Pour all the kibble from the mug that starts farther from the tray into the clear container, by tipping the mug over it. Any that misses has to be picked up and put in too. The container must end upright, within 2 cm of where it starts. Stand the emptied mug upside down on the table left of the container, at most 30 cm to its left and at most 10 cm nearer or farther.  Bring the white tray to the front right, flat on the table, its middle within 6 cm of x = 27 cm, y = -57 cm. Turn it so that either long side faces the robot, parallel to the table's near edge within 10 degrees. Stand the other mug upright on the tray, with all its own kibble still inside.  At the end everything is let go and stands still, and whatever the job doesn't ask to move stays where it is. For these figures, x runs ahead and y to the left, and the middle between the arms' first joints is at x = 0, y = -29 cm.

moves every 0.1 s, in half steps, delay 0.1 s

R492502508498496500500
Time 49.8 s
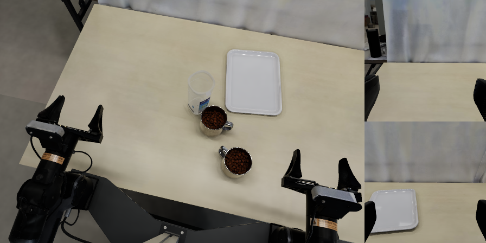C568 R582646285523508597597499477100 L437647320522506597597504477100

R486506518494490500500
R468514539489480497500
R454516555486472495500
R464508544490478494500
R462514545492478492500
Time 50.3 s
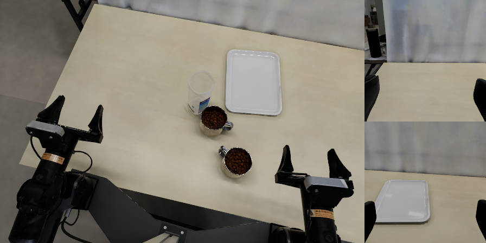C568 R576650290511517598599497490100 L437647320522506597597504477100

R456522548489476490500
R457518544492478492500
R452524539492474492500
R443530537491468490500
R451522529494472493500
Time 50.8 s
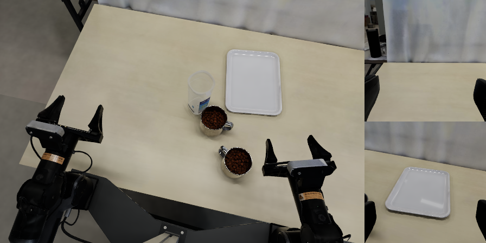C568 R568656298496526596599492506100 L437647320522506597597504477100

R445528520493466496500
R439538513489462497500
R431550505483456498500
R431552497481454497500
R441552486481456499500
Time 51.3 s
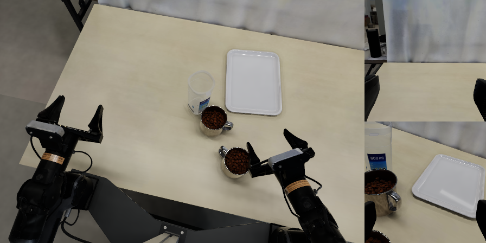C568 R556665301474537589594488532100 L437647320522506597597504477100

R450550480481456499500
R460544473484456500500
R468536471484460500500
R475524475488466501500
R484518475490472502500
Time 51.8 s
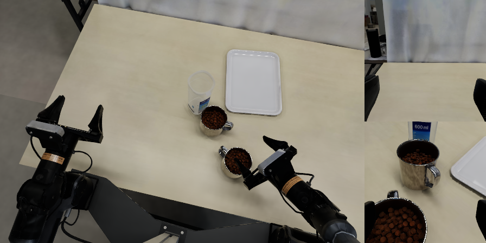C568 R548676296452549573581493558100 L437647320522506597597504477100

R490514478493478504500
R493510479495480503500
R494508483495482503500
R494506485497484503500
R496504491499490502500
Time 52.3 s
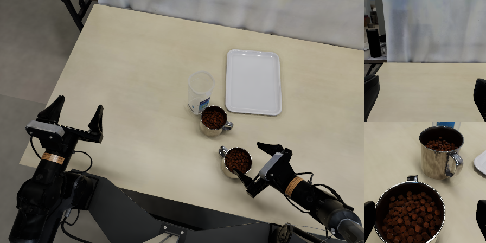C568 R547680291442553562572498569100 L437647320522506597597504477100

R497502488499490502500
R497502488499488502500
R497502488499490502500
R496500493499492502500
hold
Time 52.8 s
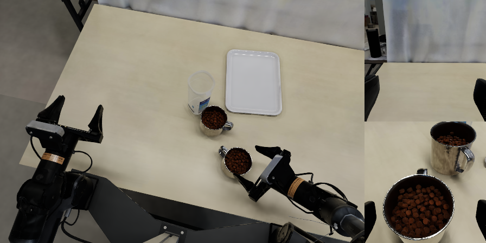C568 R546681289438554557567500574100 L437647320522506597597504477100

R500496500
R500496502
R499496502
R499496502
hold
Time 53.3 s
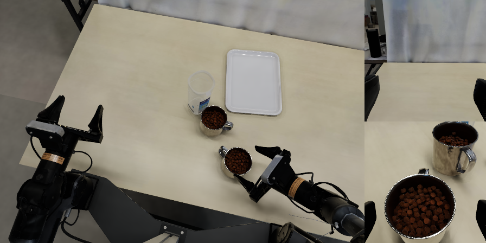C568 R546681289437554556566500575100 L437647320522506597597504477100

hold
hold
hold
R492518502503492503500
R483536506506486507500
R480544509510480506500
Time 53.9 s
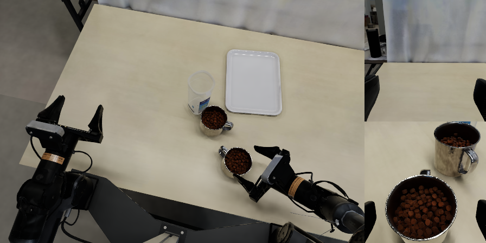C568 R545682289434553554565502576100 L437647320522506597597504477100

R480542511512482505500
R482534511511484503500
R483528508509486502500
R487522505507488502500
R489518505507490502500
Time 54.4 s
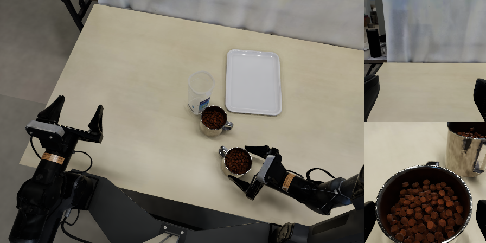C568 R542690291426547549556503583100 L437647320522506597597504477100

R490510502506492500500
R492510502504492501500
R490510502504492501500
R490514502504492501500
R490510500504492501500
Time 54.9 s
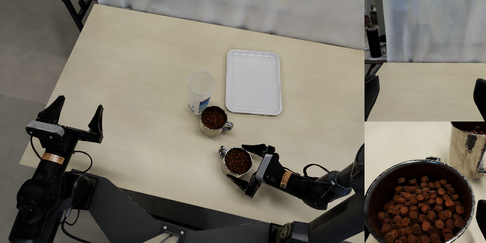C568 R541693292423545546552501585100 L437647320522506597597504477100

R494506500
R496502499
R495500497
R496500499
R496500499501498498467
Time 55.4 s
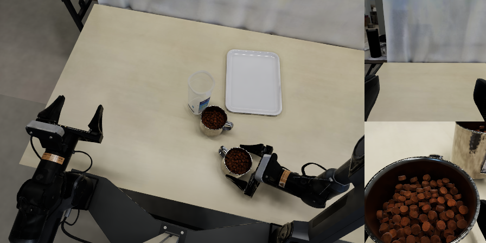C568 R540694292422544545550501586100 L437647320522506597597504477100

R496500499501500498467
R498500499500500500480
R500500498500500500489
R500500498500500500488
R500500498500500500488
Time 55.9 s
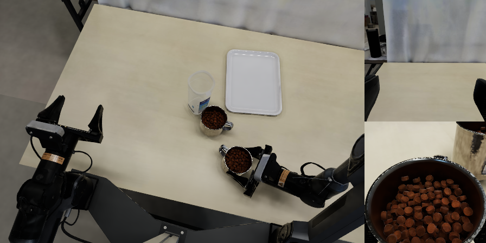C568 R540694292422544545550500587079 L437647320522506597597504477100

R500490498
R500480498
R497456505496504501490
R494434508493508504490
R483424516485520508490
R475424523478528510490
R465426531474538511490
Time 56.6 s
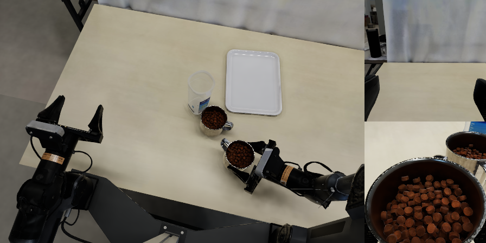C568 R539684294425546548554501584079 L437647320522506597597504477100

R461426541472546511490
R456424548474550513490
R454418557477554514490
R450418558477554516490
R446418555477552516490
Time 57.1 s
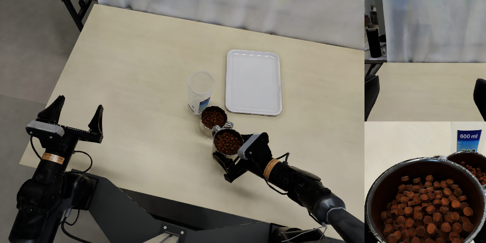C568 R529672300438554557574516565079 L437647320522506597597504477100

R441422552475552515490
R438424550476552512490
R440430548480550509490
R459450535486538510490
R462454536491536506490
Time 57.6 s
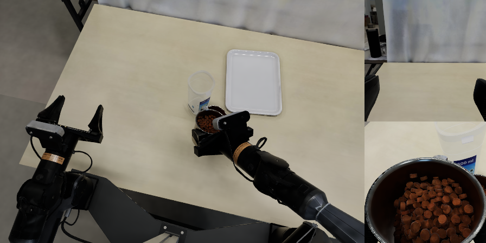C568 R516661308455562564589527536079 L437647320522506597597504477100

R469458534497528503490
R454456540494534500490
R448458538492536502490
R451462535492534502490
R460468531494532501490
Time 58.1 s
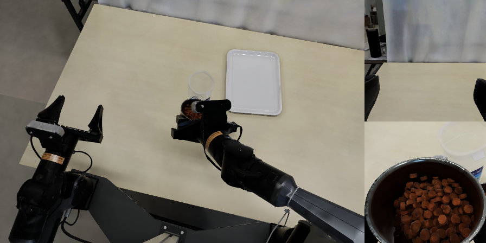C568 R507656315469566568595527517079 L437647320522506597597504477100

R467474527496528499490
R473478523498526499490
R476478520498522500490
R482478517500518502490
R485476516501516504490
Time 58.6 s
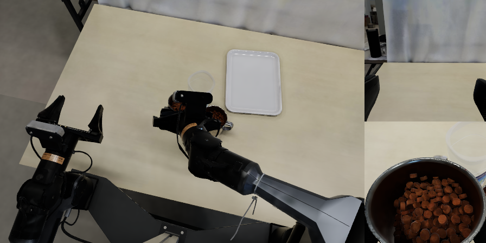C568 R500656318482570569597524502079 L437647320522506597597504477100

R491476513503512503490
R491478513503512503490
R489478513503514503490
R487478514502514501490
R491478513503512503490
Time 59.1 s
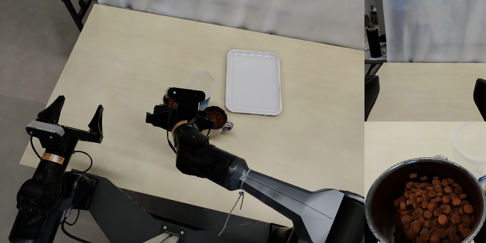C568 R497656320486571569597523496079 L437647320522506597597504477100

R496478509503510503490
R500476508503508505490
R502476508503506505490
R502476508503506505490
R502476508505506503490
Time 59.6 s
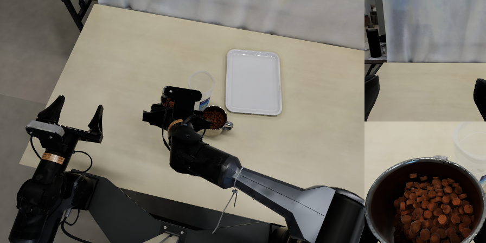C568 R495656320488572568597523494079 L437647320522506597597504477100

R503478505505506503490
R503484503
R500490502
R499492502
R500494502
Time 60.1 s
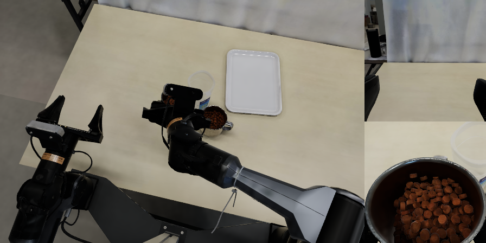C568 R496654321489571570597524491079 L437647320522506597597504477100

R500496500
hold
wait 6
R501502504495502505490
R502502508492506510490
R502502516485512522490
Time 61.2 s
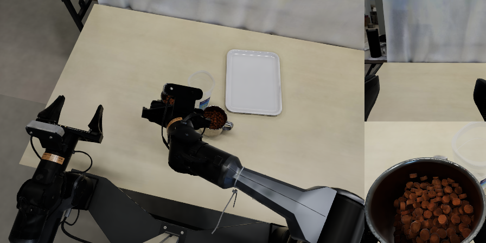C568 R496654321488571570596525491079 L437647320522506597597504477100

R502502524479518532490
R499500527476520537490
R492500527477520539490
R488502526477520539490
R484506527477520539490
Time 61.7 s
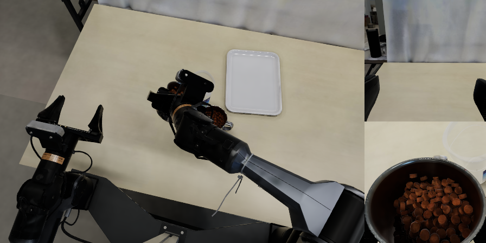C568 R497653325483577562587542472079 L437647320522506597597504477100

R482508527475520539490
R482506529475520541490
R482502529475520541490
R481500532477520541490
R483498531477522541490
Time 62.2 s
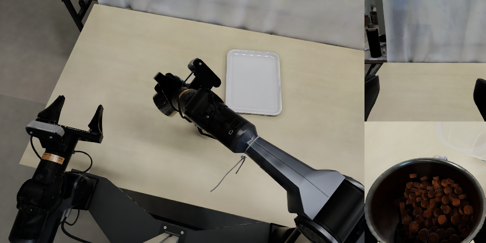C568 R496653329473581552568554451079 L437647320522506597597504477100

R483498533477522541490
R488498536475522541490
R493496537475522541490
R499496537477522541490 L504496501494502501500
R505496538477522541490 L509494502490504502500
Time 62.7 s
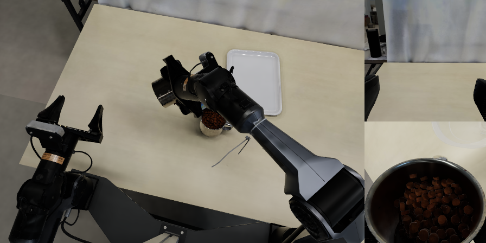C568 R495652334460581544544559432079 L437647320522507597597504477100

R511496536477522541490 L520486507479510507500
R515496537477522541490 L532482511470514512500
R518498531480516542490 L541482517464518513500
R516498525484510545490 L547486521460520514500
R512500516488504542490 L548494527458520514500
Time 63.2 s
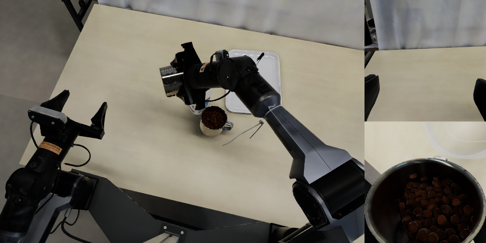C568 R498651340446575538519555419079 L441644322528525593595506469100

R509502512491502537490 L548498529458520513500
R507498513496504532490 L551502533460522512500
R507498511497504528490 L556504535459524510500
R506498509496504524490 L562502540460528506500
R508496508496504524490 L566500543462528503500
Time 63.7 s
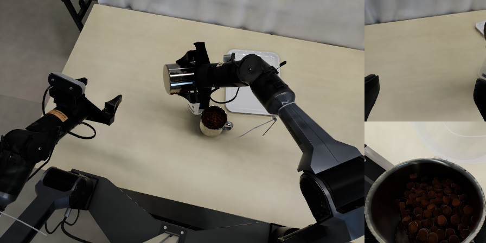C568 R500652341432564535507553416079 L451644328537553576589504454100

R510496508494502524490 L575494543465532498500
R508496506494502524490 L578490540468534496500
R506498507494502518490 L558490527478526495500
R503502505494502516490 L561484520484528492500
R505504505494502518490 L568478518484530487500
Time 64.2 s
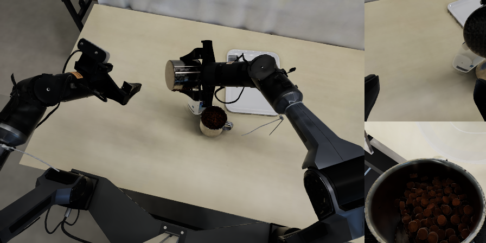C568 R501650342425557535501553415079 L464644337550568553578492438100

R505506503494502516490 L562474516489526488500
R505508505492502518490 L566466510490528486500
R505506505493502520490 L574462506492530485500
R505506505492502518490 L570462501494530485500
R506504507493502520490 L566462494496530484500
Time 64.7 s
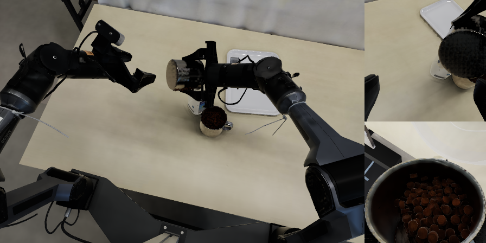C568 R502650342421551534497551414079 L476639341563567539565481426100

R506504507493502520490 L557462490497526486500
R505504505492502518490 L553464489497524486500
R505504505492502516490 L547468488497520488500
R505504503493502514490 L535476491498516492500
R507506504494502518490 L529480491498514492500
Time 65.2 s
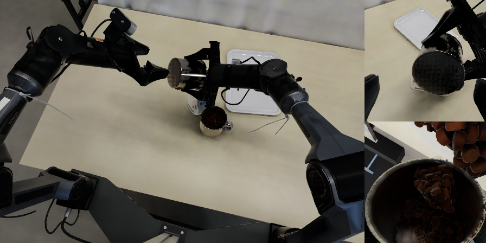C568 R503649342417545533493549413079 L485633340573562528552476418100

R507508504493502520490 L526482489499512494500
R508510506491502521490 L526482489500512494500
R508510506491502521490 L524482490500512494500
R512510505490500525490 L517486492499508494500
R516510504490500533490 L513492493499506496500
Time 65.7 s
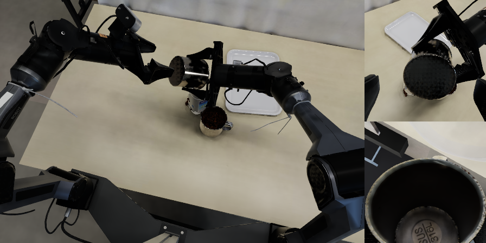C568 R504648342413537532488547413079 L489630340576560524546475415100

R516510506489502532490 L511494493
R514508507490502527490 L509494496
R510506506494502518490 L509494496
R505506505495502514490 L509494496
R505508505496502509490 L507496496
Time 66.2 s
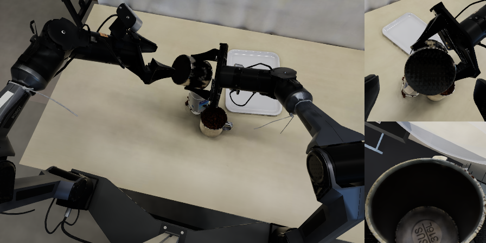C568 R506648343408526530483542411079 L490629339577559523545474415100

R505510505494502508490 L505498497
R505510505494502508490
R503508503495502505490
R502504501
hold
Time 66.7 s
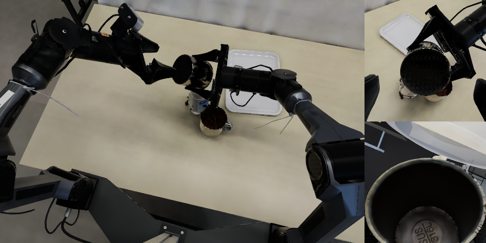C568 R506649343408524531481540410079 L490629339578559522544474414100

hold
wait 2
R494496500 L504508499
R489490499 L508516500
R480480495 L515528502
R474474494 L516540506
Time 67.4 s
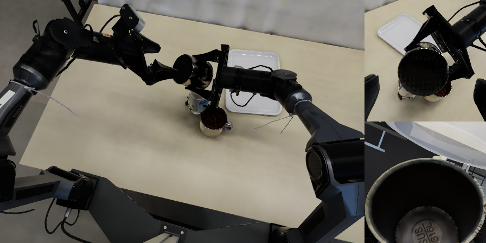C568 R506649343408524531480540410079 L492629338578559521543474414100

R474472496 L514538507
R475468498 L512532507
R480466501 L512526507
R482466500 L512524507
R482468500 L510524508
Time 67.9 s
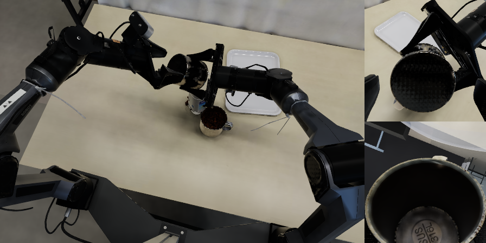C568 R503647342408524530481538410079 L495635339578559521543474413100

R486474501 L506520507
R486474501 L505520505
R485474499 L507520504
R485474499 L505518505
R490478500 L501514506
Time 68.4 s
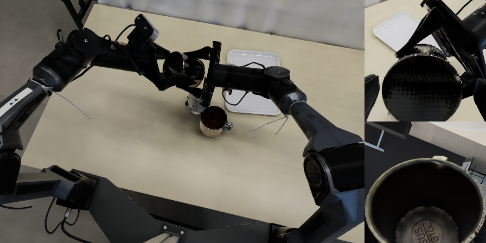C568 R500644342408524530480538410079 L497637339578558521543474413100

R492482502 L499510504
R496484501 L497510503
R496484501 L497510503
R496484501 L497510503
R496486501 L497508503
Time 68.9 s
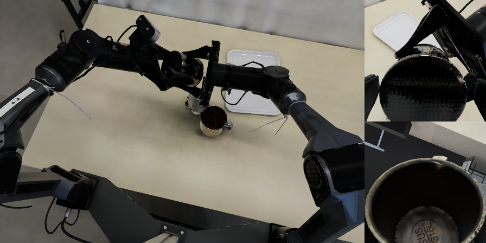C568 R500644342408524530480538410079 L498638340578559521543474414100

R496488501 L499504502500498500466
R496492501 L500502500500498500466
R498496500 L500500500500500500480
L500500500500500500488
L500500500500500500488
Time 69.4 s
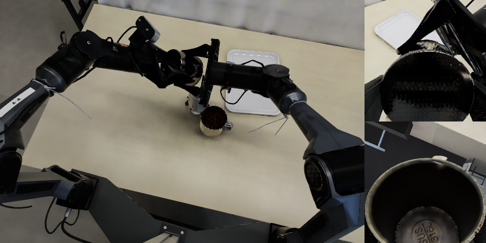C568 R499642342408524531480539410079 L498639340578559522544473414079

L500500500500500500488
R498500500500502500522
R500500500500500500522
R500502500500500500515
R502506501
R514504499 L496492501
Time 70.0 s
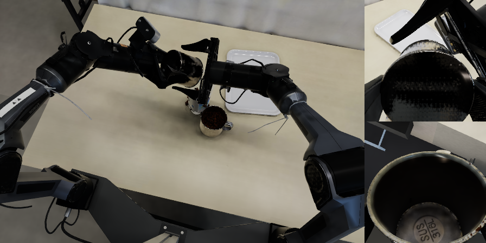C568 R499641342408524531480540411099 L498639340578559522544473414079

R523498494 L492488500
R545486483 L481484499500500502490
R566476473 L470482495499500504490
R554484476 L474480496
R548496476500494494500 L467500500499500515490
R543506473505492488500 L460520504498500525490
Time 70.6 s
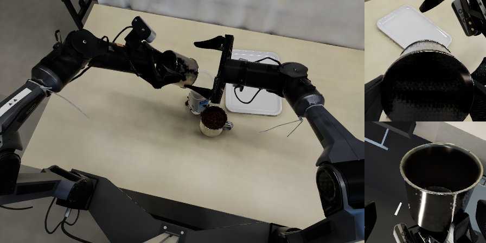C568 R507636340408523532479541411099 L494639339576562521545473415079

R537522474513488478500 L451544510496500534490
R529534476520484472500 L450562514493500539490
R518534481517484477500 L464550513493498531490
R514534482518484475500 L469554516493498531490
R512534483522482474500 L469558518494498534490
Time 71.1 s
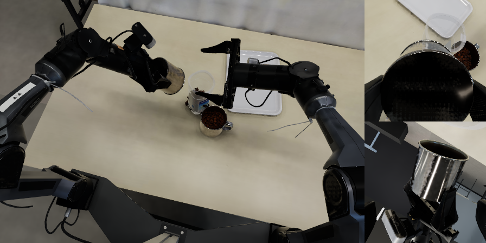C568 R512639336410532528491551415099 L486650341561578518550481416079

R511528485519484477500 L477548514495500528490
R511526485521484476500 L477556514495500530490
R511528485522482474500 L478562518494500532490
R509524487519484477500 L482554517495500530490
R507526488520484474500 L482558519495500530490
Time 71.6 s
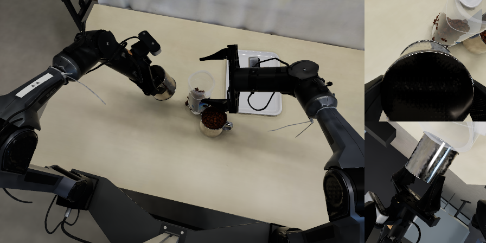C568 R514644334413543524509562422099 L481663343542590513554487417079

R507528486522484474500 L482564519496500532490
R505526488521486476500 L484558518497500530490
R507530488522484474500 L482562519499500529490
R507534486524482471500 L483566523501500529490
R507532486520484474500 L487552522501498522490
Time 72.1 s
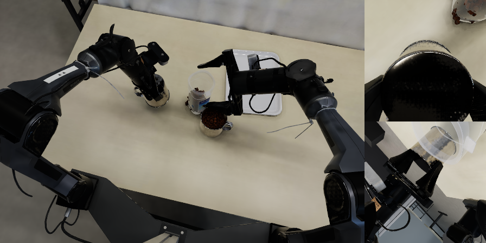C568 R515648331418552522526569433099 L478677345522597508555494416079

R509534485522482472500 L492548518502498516490
R510538483523480469500 L496546516502498510490
R510542481526478465500 L498540515503500505490
R512544483528478462500 L498534509
R515546484528478462500 L497522505
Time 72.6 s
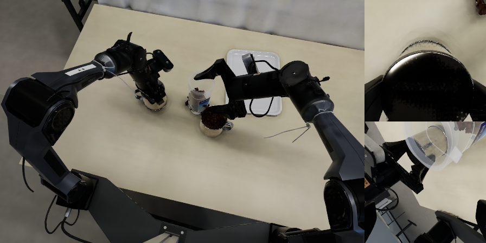C568 R516652328425564520547572449099 L477688347513599508555499417079

R515544484530476462500 L497514503
R517544485530476462500 L497508503
R517542487529476460500 L496504501
R520542489529476460500 L496502501
R522542488530476462500 L496500501
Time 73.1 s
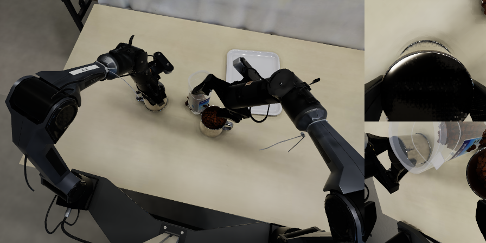C568 R518659325439576523570565472099 L477690348513599508556499417079

R522542490530476462500 L496500501
R525540492530476462500 L496500501
R526540496530476462500 L496500501
R526538498532476461500
R526538498532476461500
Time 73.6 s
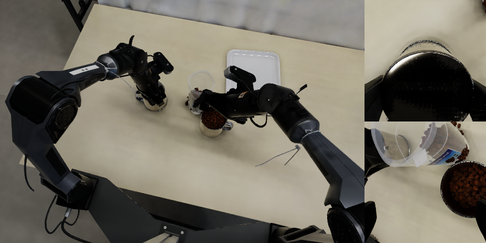C568 R521665323454584530587550496099 L477690348512599508555500417079

R526538498532474461500
R526538498530474462500
R526536498530472464500
R524536498530470464500
R522534497529472468500
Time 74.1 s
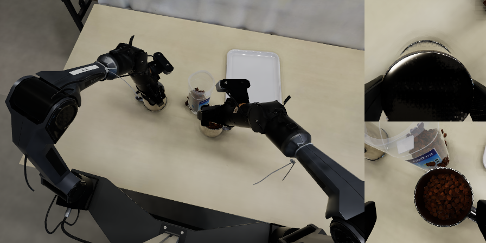C568 R525672322468586539595527518099 L476690348512599508555500417079

R516526498523478476500
R512522497518480481500
R510518498515482484500
R509520496515482484500
R509520496515482484500
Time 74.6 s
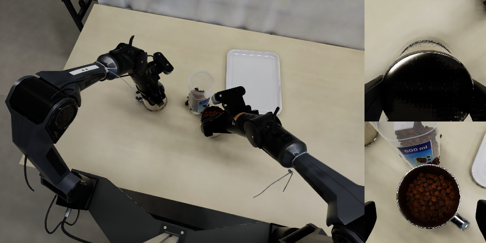C568 R528676321474585546594511533099 L476690348512599508555500417079

R507516496511486487500
R505514495510488489500
R503514495510488489500
R503512495506490492500
R503508497505494495500
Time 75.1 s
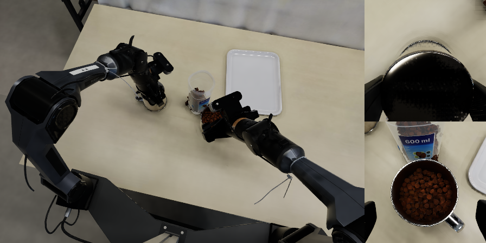C568 R529679320476583550591502542099 L476690348512599508555500417079

R501506498
R501506498
R501506498
R501506498
R502504500
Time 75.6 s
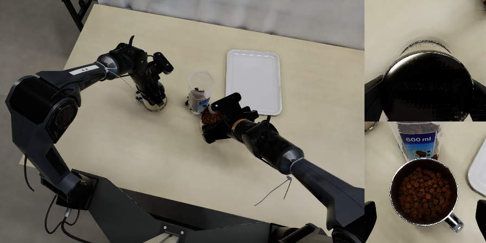C568 R529679320476583550590500543099 L476690348512599508555500417079

hold
hold
hold
R497512505 L500500500500500500522
R494522510 L500500500500500500522
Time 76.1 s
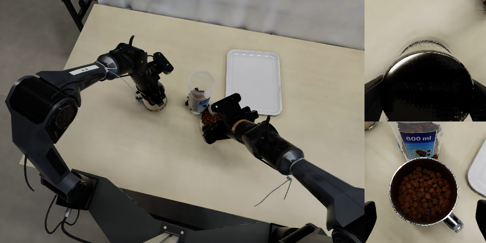C568 R529679320476583551590499544099 L476690348512599508555500417082

R488546519 L500500500500500500515
R482564525
R480568528 L500490498
R480562528 L500478498
R485540522 L497456495502500500500
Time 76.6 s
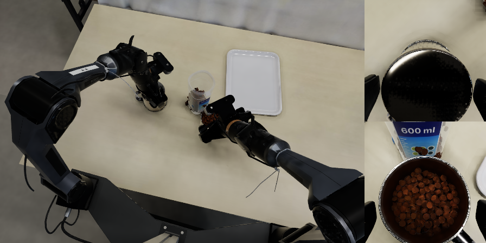C568 R527689323477583550590499544099 L476690348513599509555500417099

R488522519 L494440491502500500500
R493510512 L484430477511500493500
R494504510 L474430463519500487500
R498502507 L467436450526500481500
R498502507 L467448449528500481500
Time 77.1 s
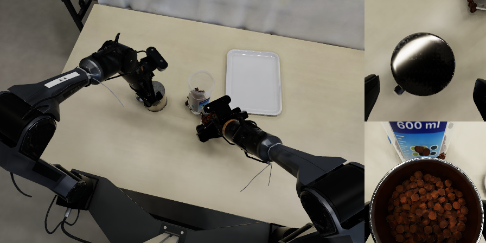C568 R526693325476583550590499544099 L474677343517597517555505417099

R498502507 L476462463522500482500
R498502507 L482466469519500485500
R497502505 L485470475517500485500
L485472475516498488500
L486478479512498491500
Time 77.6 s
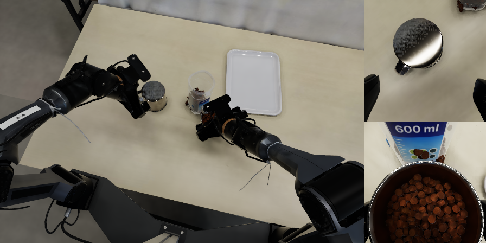C568 R525693326476583551590499544099 L468669335527591531555512418099

L490482484510500491500
L493488489506500492500
R500500500500500500469 L496490491507500494500
R500500500500500500469 L498490490505500495500
R500502500500500500482 L495490489505500495500
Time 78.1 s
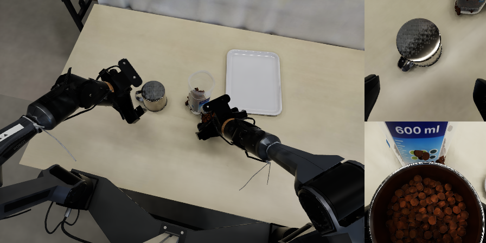C568 R525693326476583551590499544083 L466666332531587538556515419099

R500502500500500500490 L495490489507500494500
R500502500500500500490 L496492491505500495500
R500502500500500500490 L499494496
hold
hold
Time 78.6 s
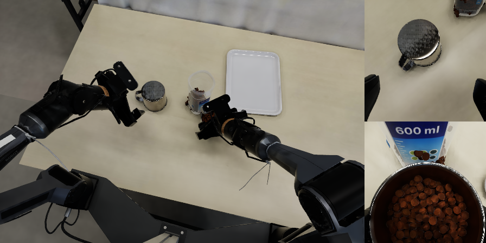C568 R525693326476583551590499544079 L465664331534585540556516419099

hold
R501492498
R503482495
R517462487500502502490
R532444480500506502490
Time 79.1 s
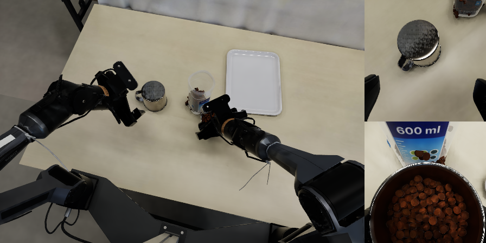C568 R525693326476583551590499544079 L465664330534585540557516419099

R551440500502514501490
R565446523502520501490
R566456535502524501490
R563458552504524501490
R559458564506526500490
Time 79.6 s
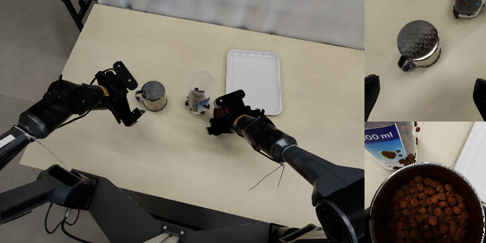C568 R535686327482584551594499534079 L465664331534585540557516419099

R562460573507528502490
R549472556504522501490
R547480556502522501490
R548482562502522501490
R555482573502526501490
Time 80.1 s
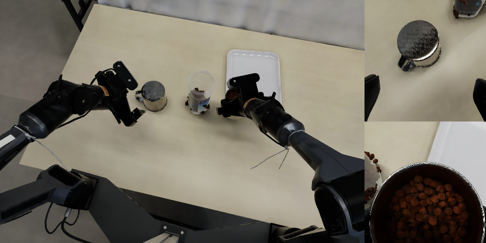C568 R545683339490583555598499519079 L465664331534585540557516419099

R546480559504520501490
R546484559504520501490
R547486565504522501490
R554488575502526501490
R546486559502520501490
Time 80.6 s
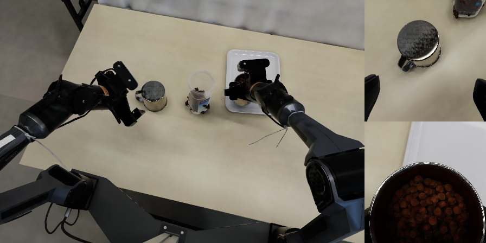C568 R553684352498583556600499505079 L465664331534585540557516419099

R545490557502520501490
R545494557504518499490
R547496558504520501490
R541492548504516501490
R534496537502512501490
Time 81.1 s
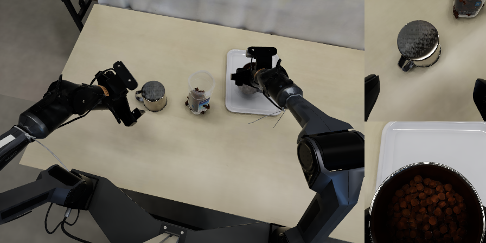C568 R561687363505583555600499492079 L465664331534585540557516419099

R526500529502510500490
R520502522504508499490
R519500518504508501490
R516490515504504501490
R512484516506502500490
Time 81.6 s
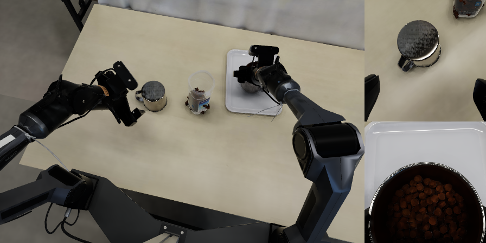C568 R564692367508584553599499487079 L465664331534585540557516419099

R507486513506502500490
R505492511506502500490
R504494509506502500490
R504496507
R505498505
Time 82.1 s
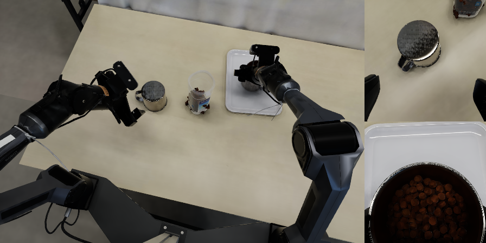C568 R565692368508583555599499486079 L465664331534585540557516419099

R505498503
R504498501
R504498501
R504498499
R504498499
hold
R504498499
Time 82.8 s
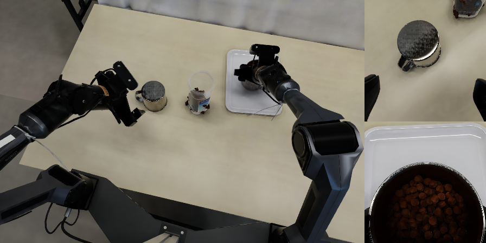C568 R565692369509583556599499486079 L465664331534585540557516419099

hold
hold
hold
hold
hold
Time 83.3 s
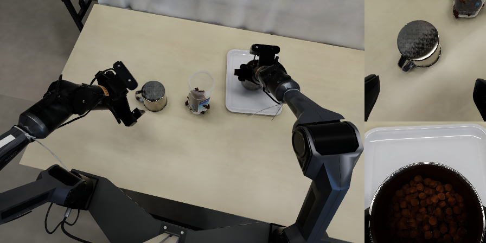C568 R565692369508582556599499486079 L465664331534585540557516419099

R503502497498500500522
R503504495498500500522
R501500496498500500515
R497496497
R493472487
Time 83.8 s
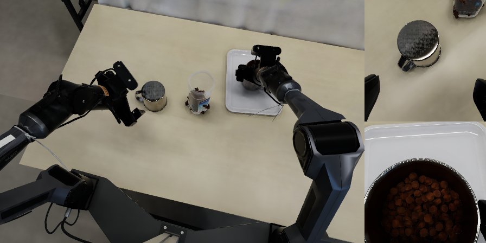C568 R566693368508583555599500485099 L465664331534585540557516419099

R492450477
R491434465499504502500
R489428457499508504500
R490446453497518511500
R490464451494528518500
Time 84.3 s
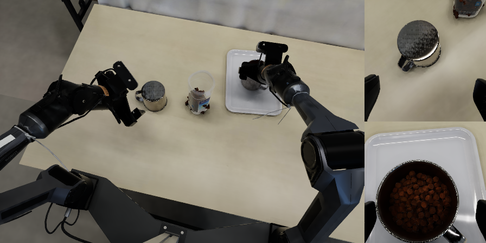C568 R567683364509582556598502482099 L465664331534585540557516419099

R488482451494538524460
R488492451494542526460
R489498455494542526460
R490502459494542526465
R490508461494542524478
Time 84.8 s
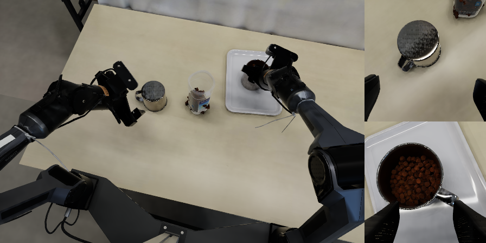C568 R566680355510585552589516456046 L465664331534585540557516419099

R489510464494542524492
R489516464494542524500
R489518466494542524500
R489520466494544526500
R487522466494544526500
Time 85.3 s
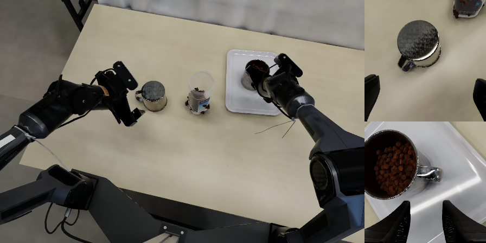C568 R566683349511588546568528432031 L465664331534585540557516419099

R487522466494544526500
R485524467494542524500
R486524468494542524500
R484524469496542526500
R484522467496542526500
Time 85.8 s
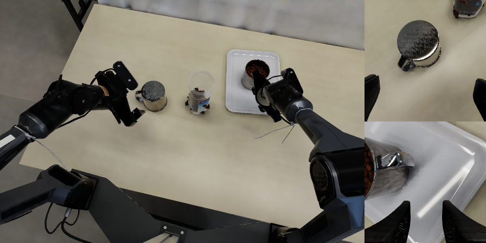C568 R566688343510591540538534414031 L465664331534585540557516419099

R484520467496542526500
R484516469498542525500
R485514471499538523500
R486510479500530518500
R488510486499522515500
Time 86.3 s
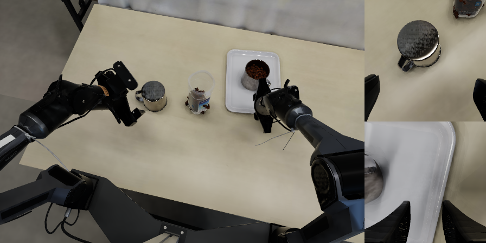C568 R564693336507593536506535407031 L465664331534585540557516419099

R487510491501516512500
R488512493500514510500
R490512492500510508500
R491512496500506506500
R492516500
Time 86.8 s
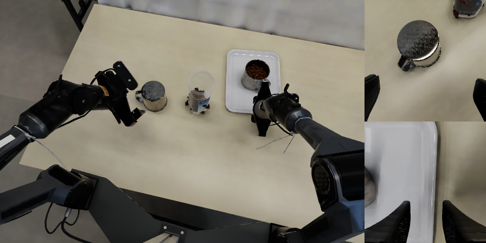C568 R563695334504593536493536407031 L465664331534585540557516419099

R494514500
R496512499
R497510497
R497508495
R497508495
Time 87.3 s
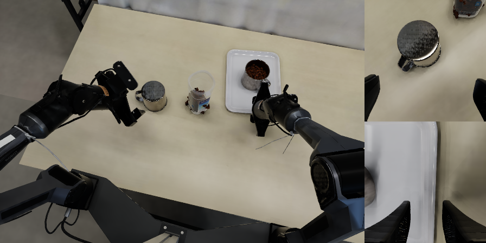C568 R563696335503593537492537407031 L465664331534585540557516419099

R497508495
R497506497
R497504497
R498502499
hold
hold
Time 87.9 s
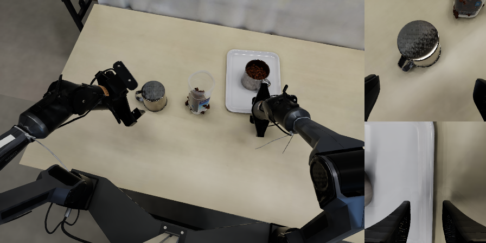C568 R563697335503593536492536407031 L465664331534585540557516419099

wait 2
R498508500
R497520505
R498518507
R499518511
R498516517
R499514519
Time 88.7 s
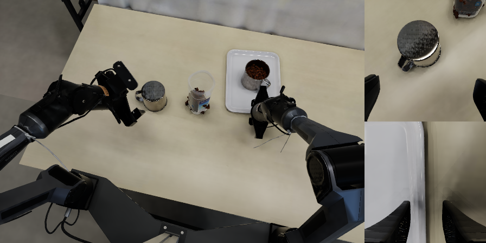C568 R563701334504594533490533406031 L465664331534585540557516419099

R499514521
R499514521
R499516519
R499516513
R500518506
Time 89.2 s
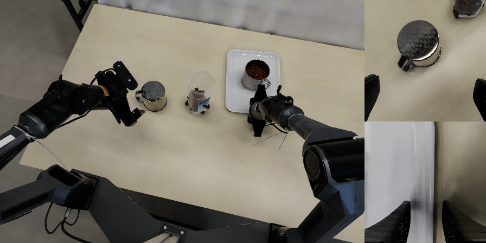C568 R562703337503593536491536407031 L465664331534585540557516419099

R500518500498500499492
R500518498498500499492
R500518498498500499488
R500518498498498499492
R500518498498498499481
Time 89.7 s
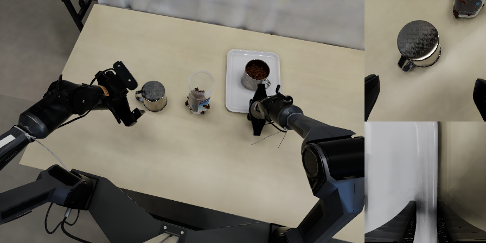C568 R563703338504593536490537407018 L465664331534585540557516419099

R500516498498498500484
R500516498498498500488
R500516498498498500488
R500516498498496499488
R500514498
R500500500500500500490
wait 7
R501500498
R503496497500498500490
R511494487500492500490
R519490479500484498490
R534490463500474498490
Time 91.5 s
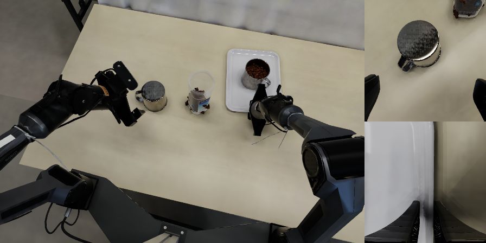C568 R563703337503593536492536407013 L465664331534585540557516419099

R541490451500468498490
R550492444499462496490
R551494442499458496490
R551496442499456496490
R550496442499454496490
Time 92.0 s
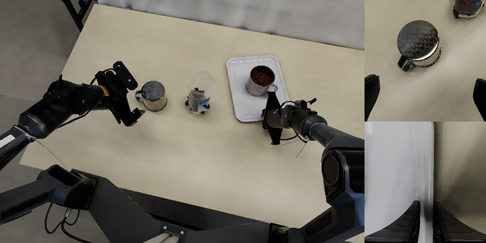C568 R572702329495593537510537408013 L465664331534585540557516419099

R548498443499454496490
R545498441497452497490
R541498442497450497490
R540498445498448499490
R538498447498448499490
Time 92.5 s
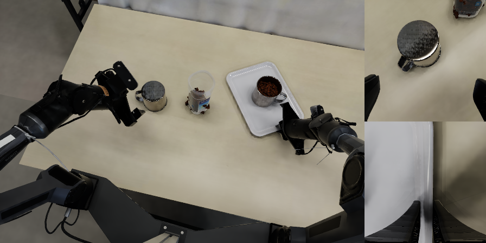C568 R584702320487593534532537413012 L465664331534585540557516419099

R537498450500448498490
R535498452499448496490
R537498458499448496490
R538498462499450496490
R538498464501448496491
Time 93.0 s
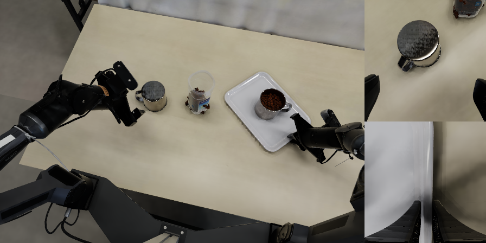C568 R592702312477593529555537425011 L465664331534585540557516419099

R539498466501448496491
R539498466501448496491
R537496468501448496491
R537496468501448496491
R536496470500448494491
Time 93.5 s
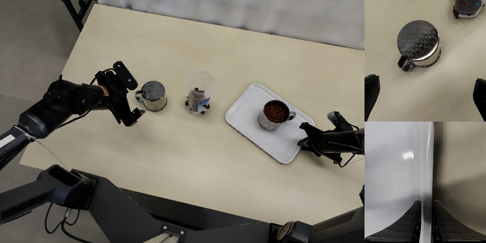C568 R599702307470593522573537442010 L465664331534585540557516419099

R534496471500450494491
R525496477500460494491
R522496480503462495492
R522496482503464495492
R523496484503464495492
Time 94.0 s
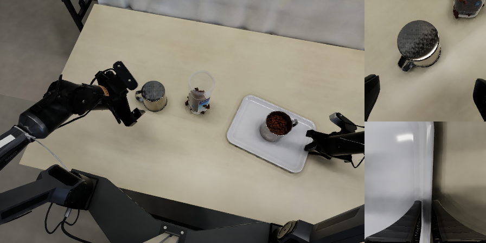C568 R603702303465593514584537460010 L465664331534585540557516419099

R519494487503472495492
R519496487503472495492
R521496486502470493492
R521496486502472493492
R519496487502474493492
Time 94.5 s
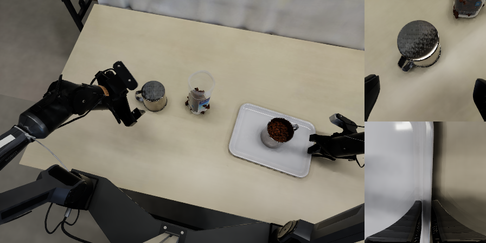C568 R605703301463592510588538472009 L465664331534585540557516419099

R518496489503476495492
R517496492503480495492
R515496494503484495492
R513496495502488493492
R513496495502490493493
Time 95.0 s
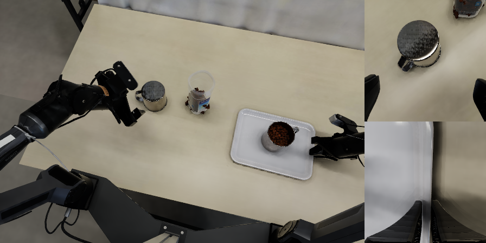C568 R606703300462592507590538478009 L465664331534585540557516419099

R513496495502490493493
R511496495503490495493
R510496498503492495493
R508496500503496495493
R504498501
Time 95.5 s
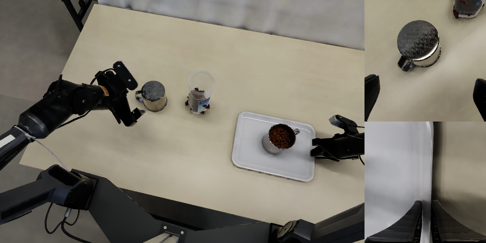C568 R607703299463593506591537482009 L465664331534585540557516419099

R505498503
R503498503
hold
hold
R500498502500502500515
R500496502500502500515
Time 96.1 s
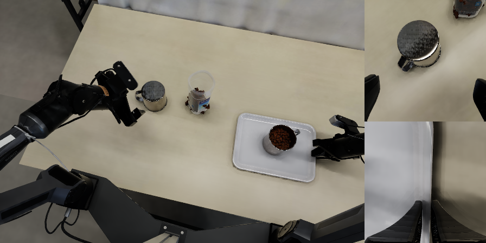C568 R608702299464593506592536484010 L465664331534585540557516419099

R500488500500502502516
R498480499497506505506
R499460496497506505500
R500442494497506505500
R495420489504506501500
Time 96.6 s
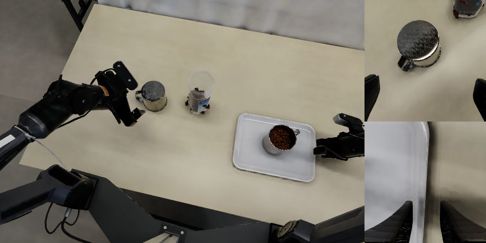C568 R610698299468594508594533487027 L465664331534585540557516419099

R486404485510508500500
R482416486510508500540
R476434485507508502540
R475468490502506508529
R477488491499506511509
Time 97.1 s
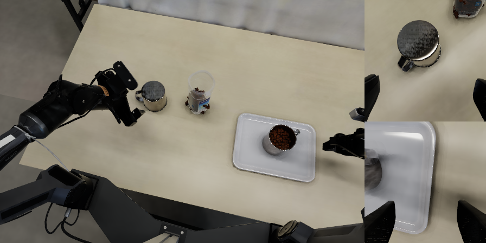C568 R612682298475596516596527490065 L465664331534585540557516419099

R478500495497506511500
R481502497497506511500
R481502497497506511500
R481500497497506511500
R483500498497506511500
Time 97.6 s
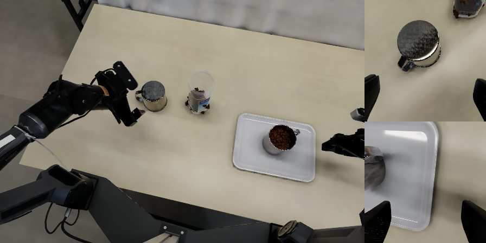C568 R611681297474595516596528490070 L465664331534585540557516419099

R489502499498506507500
R494502500499504504500
hold
hold
hold
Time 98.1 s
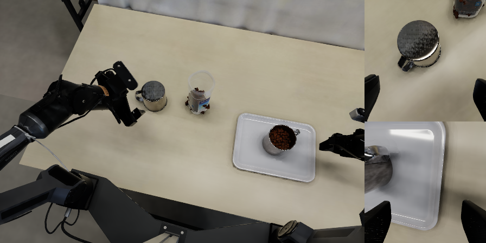C568 R609681297471594516594531488070 L465664331534585540557516419099

hold
hold
hold
hold
hold
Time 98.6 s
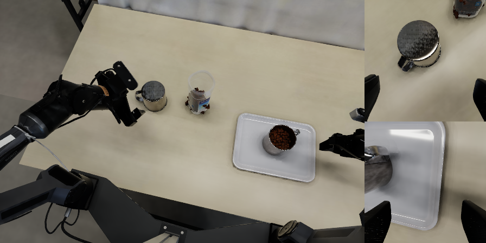C568 R609681297471594516594531487070 L465664331534585540557516419099

hold
hold
hold
hold
hold
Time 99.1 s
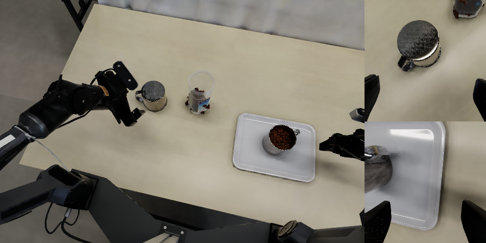C568 R609681297471594516594531487070 L465664331534585540557516419099

hold
hold
hold
hold
hold
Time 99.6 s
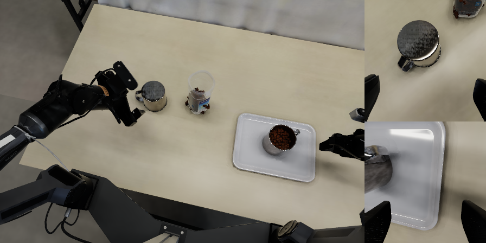C568 R609681297471594516594531487070 L465664331534585540557516419099

done
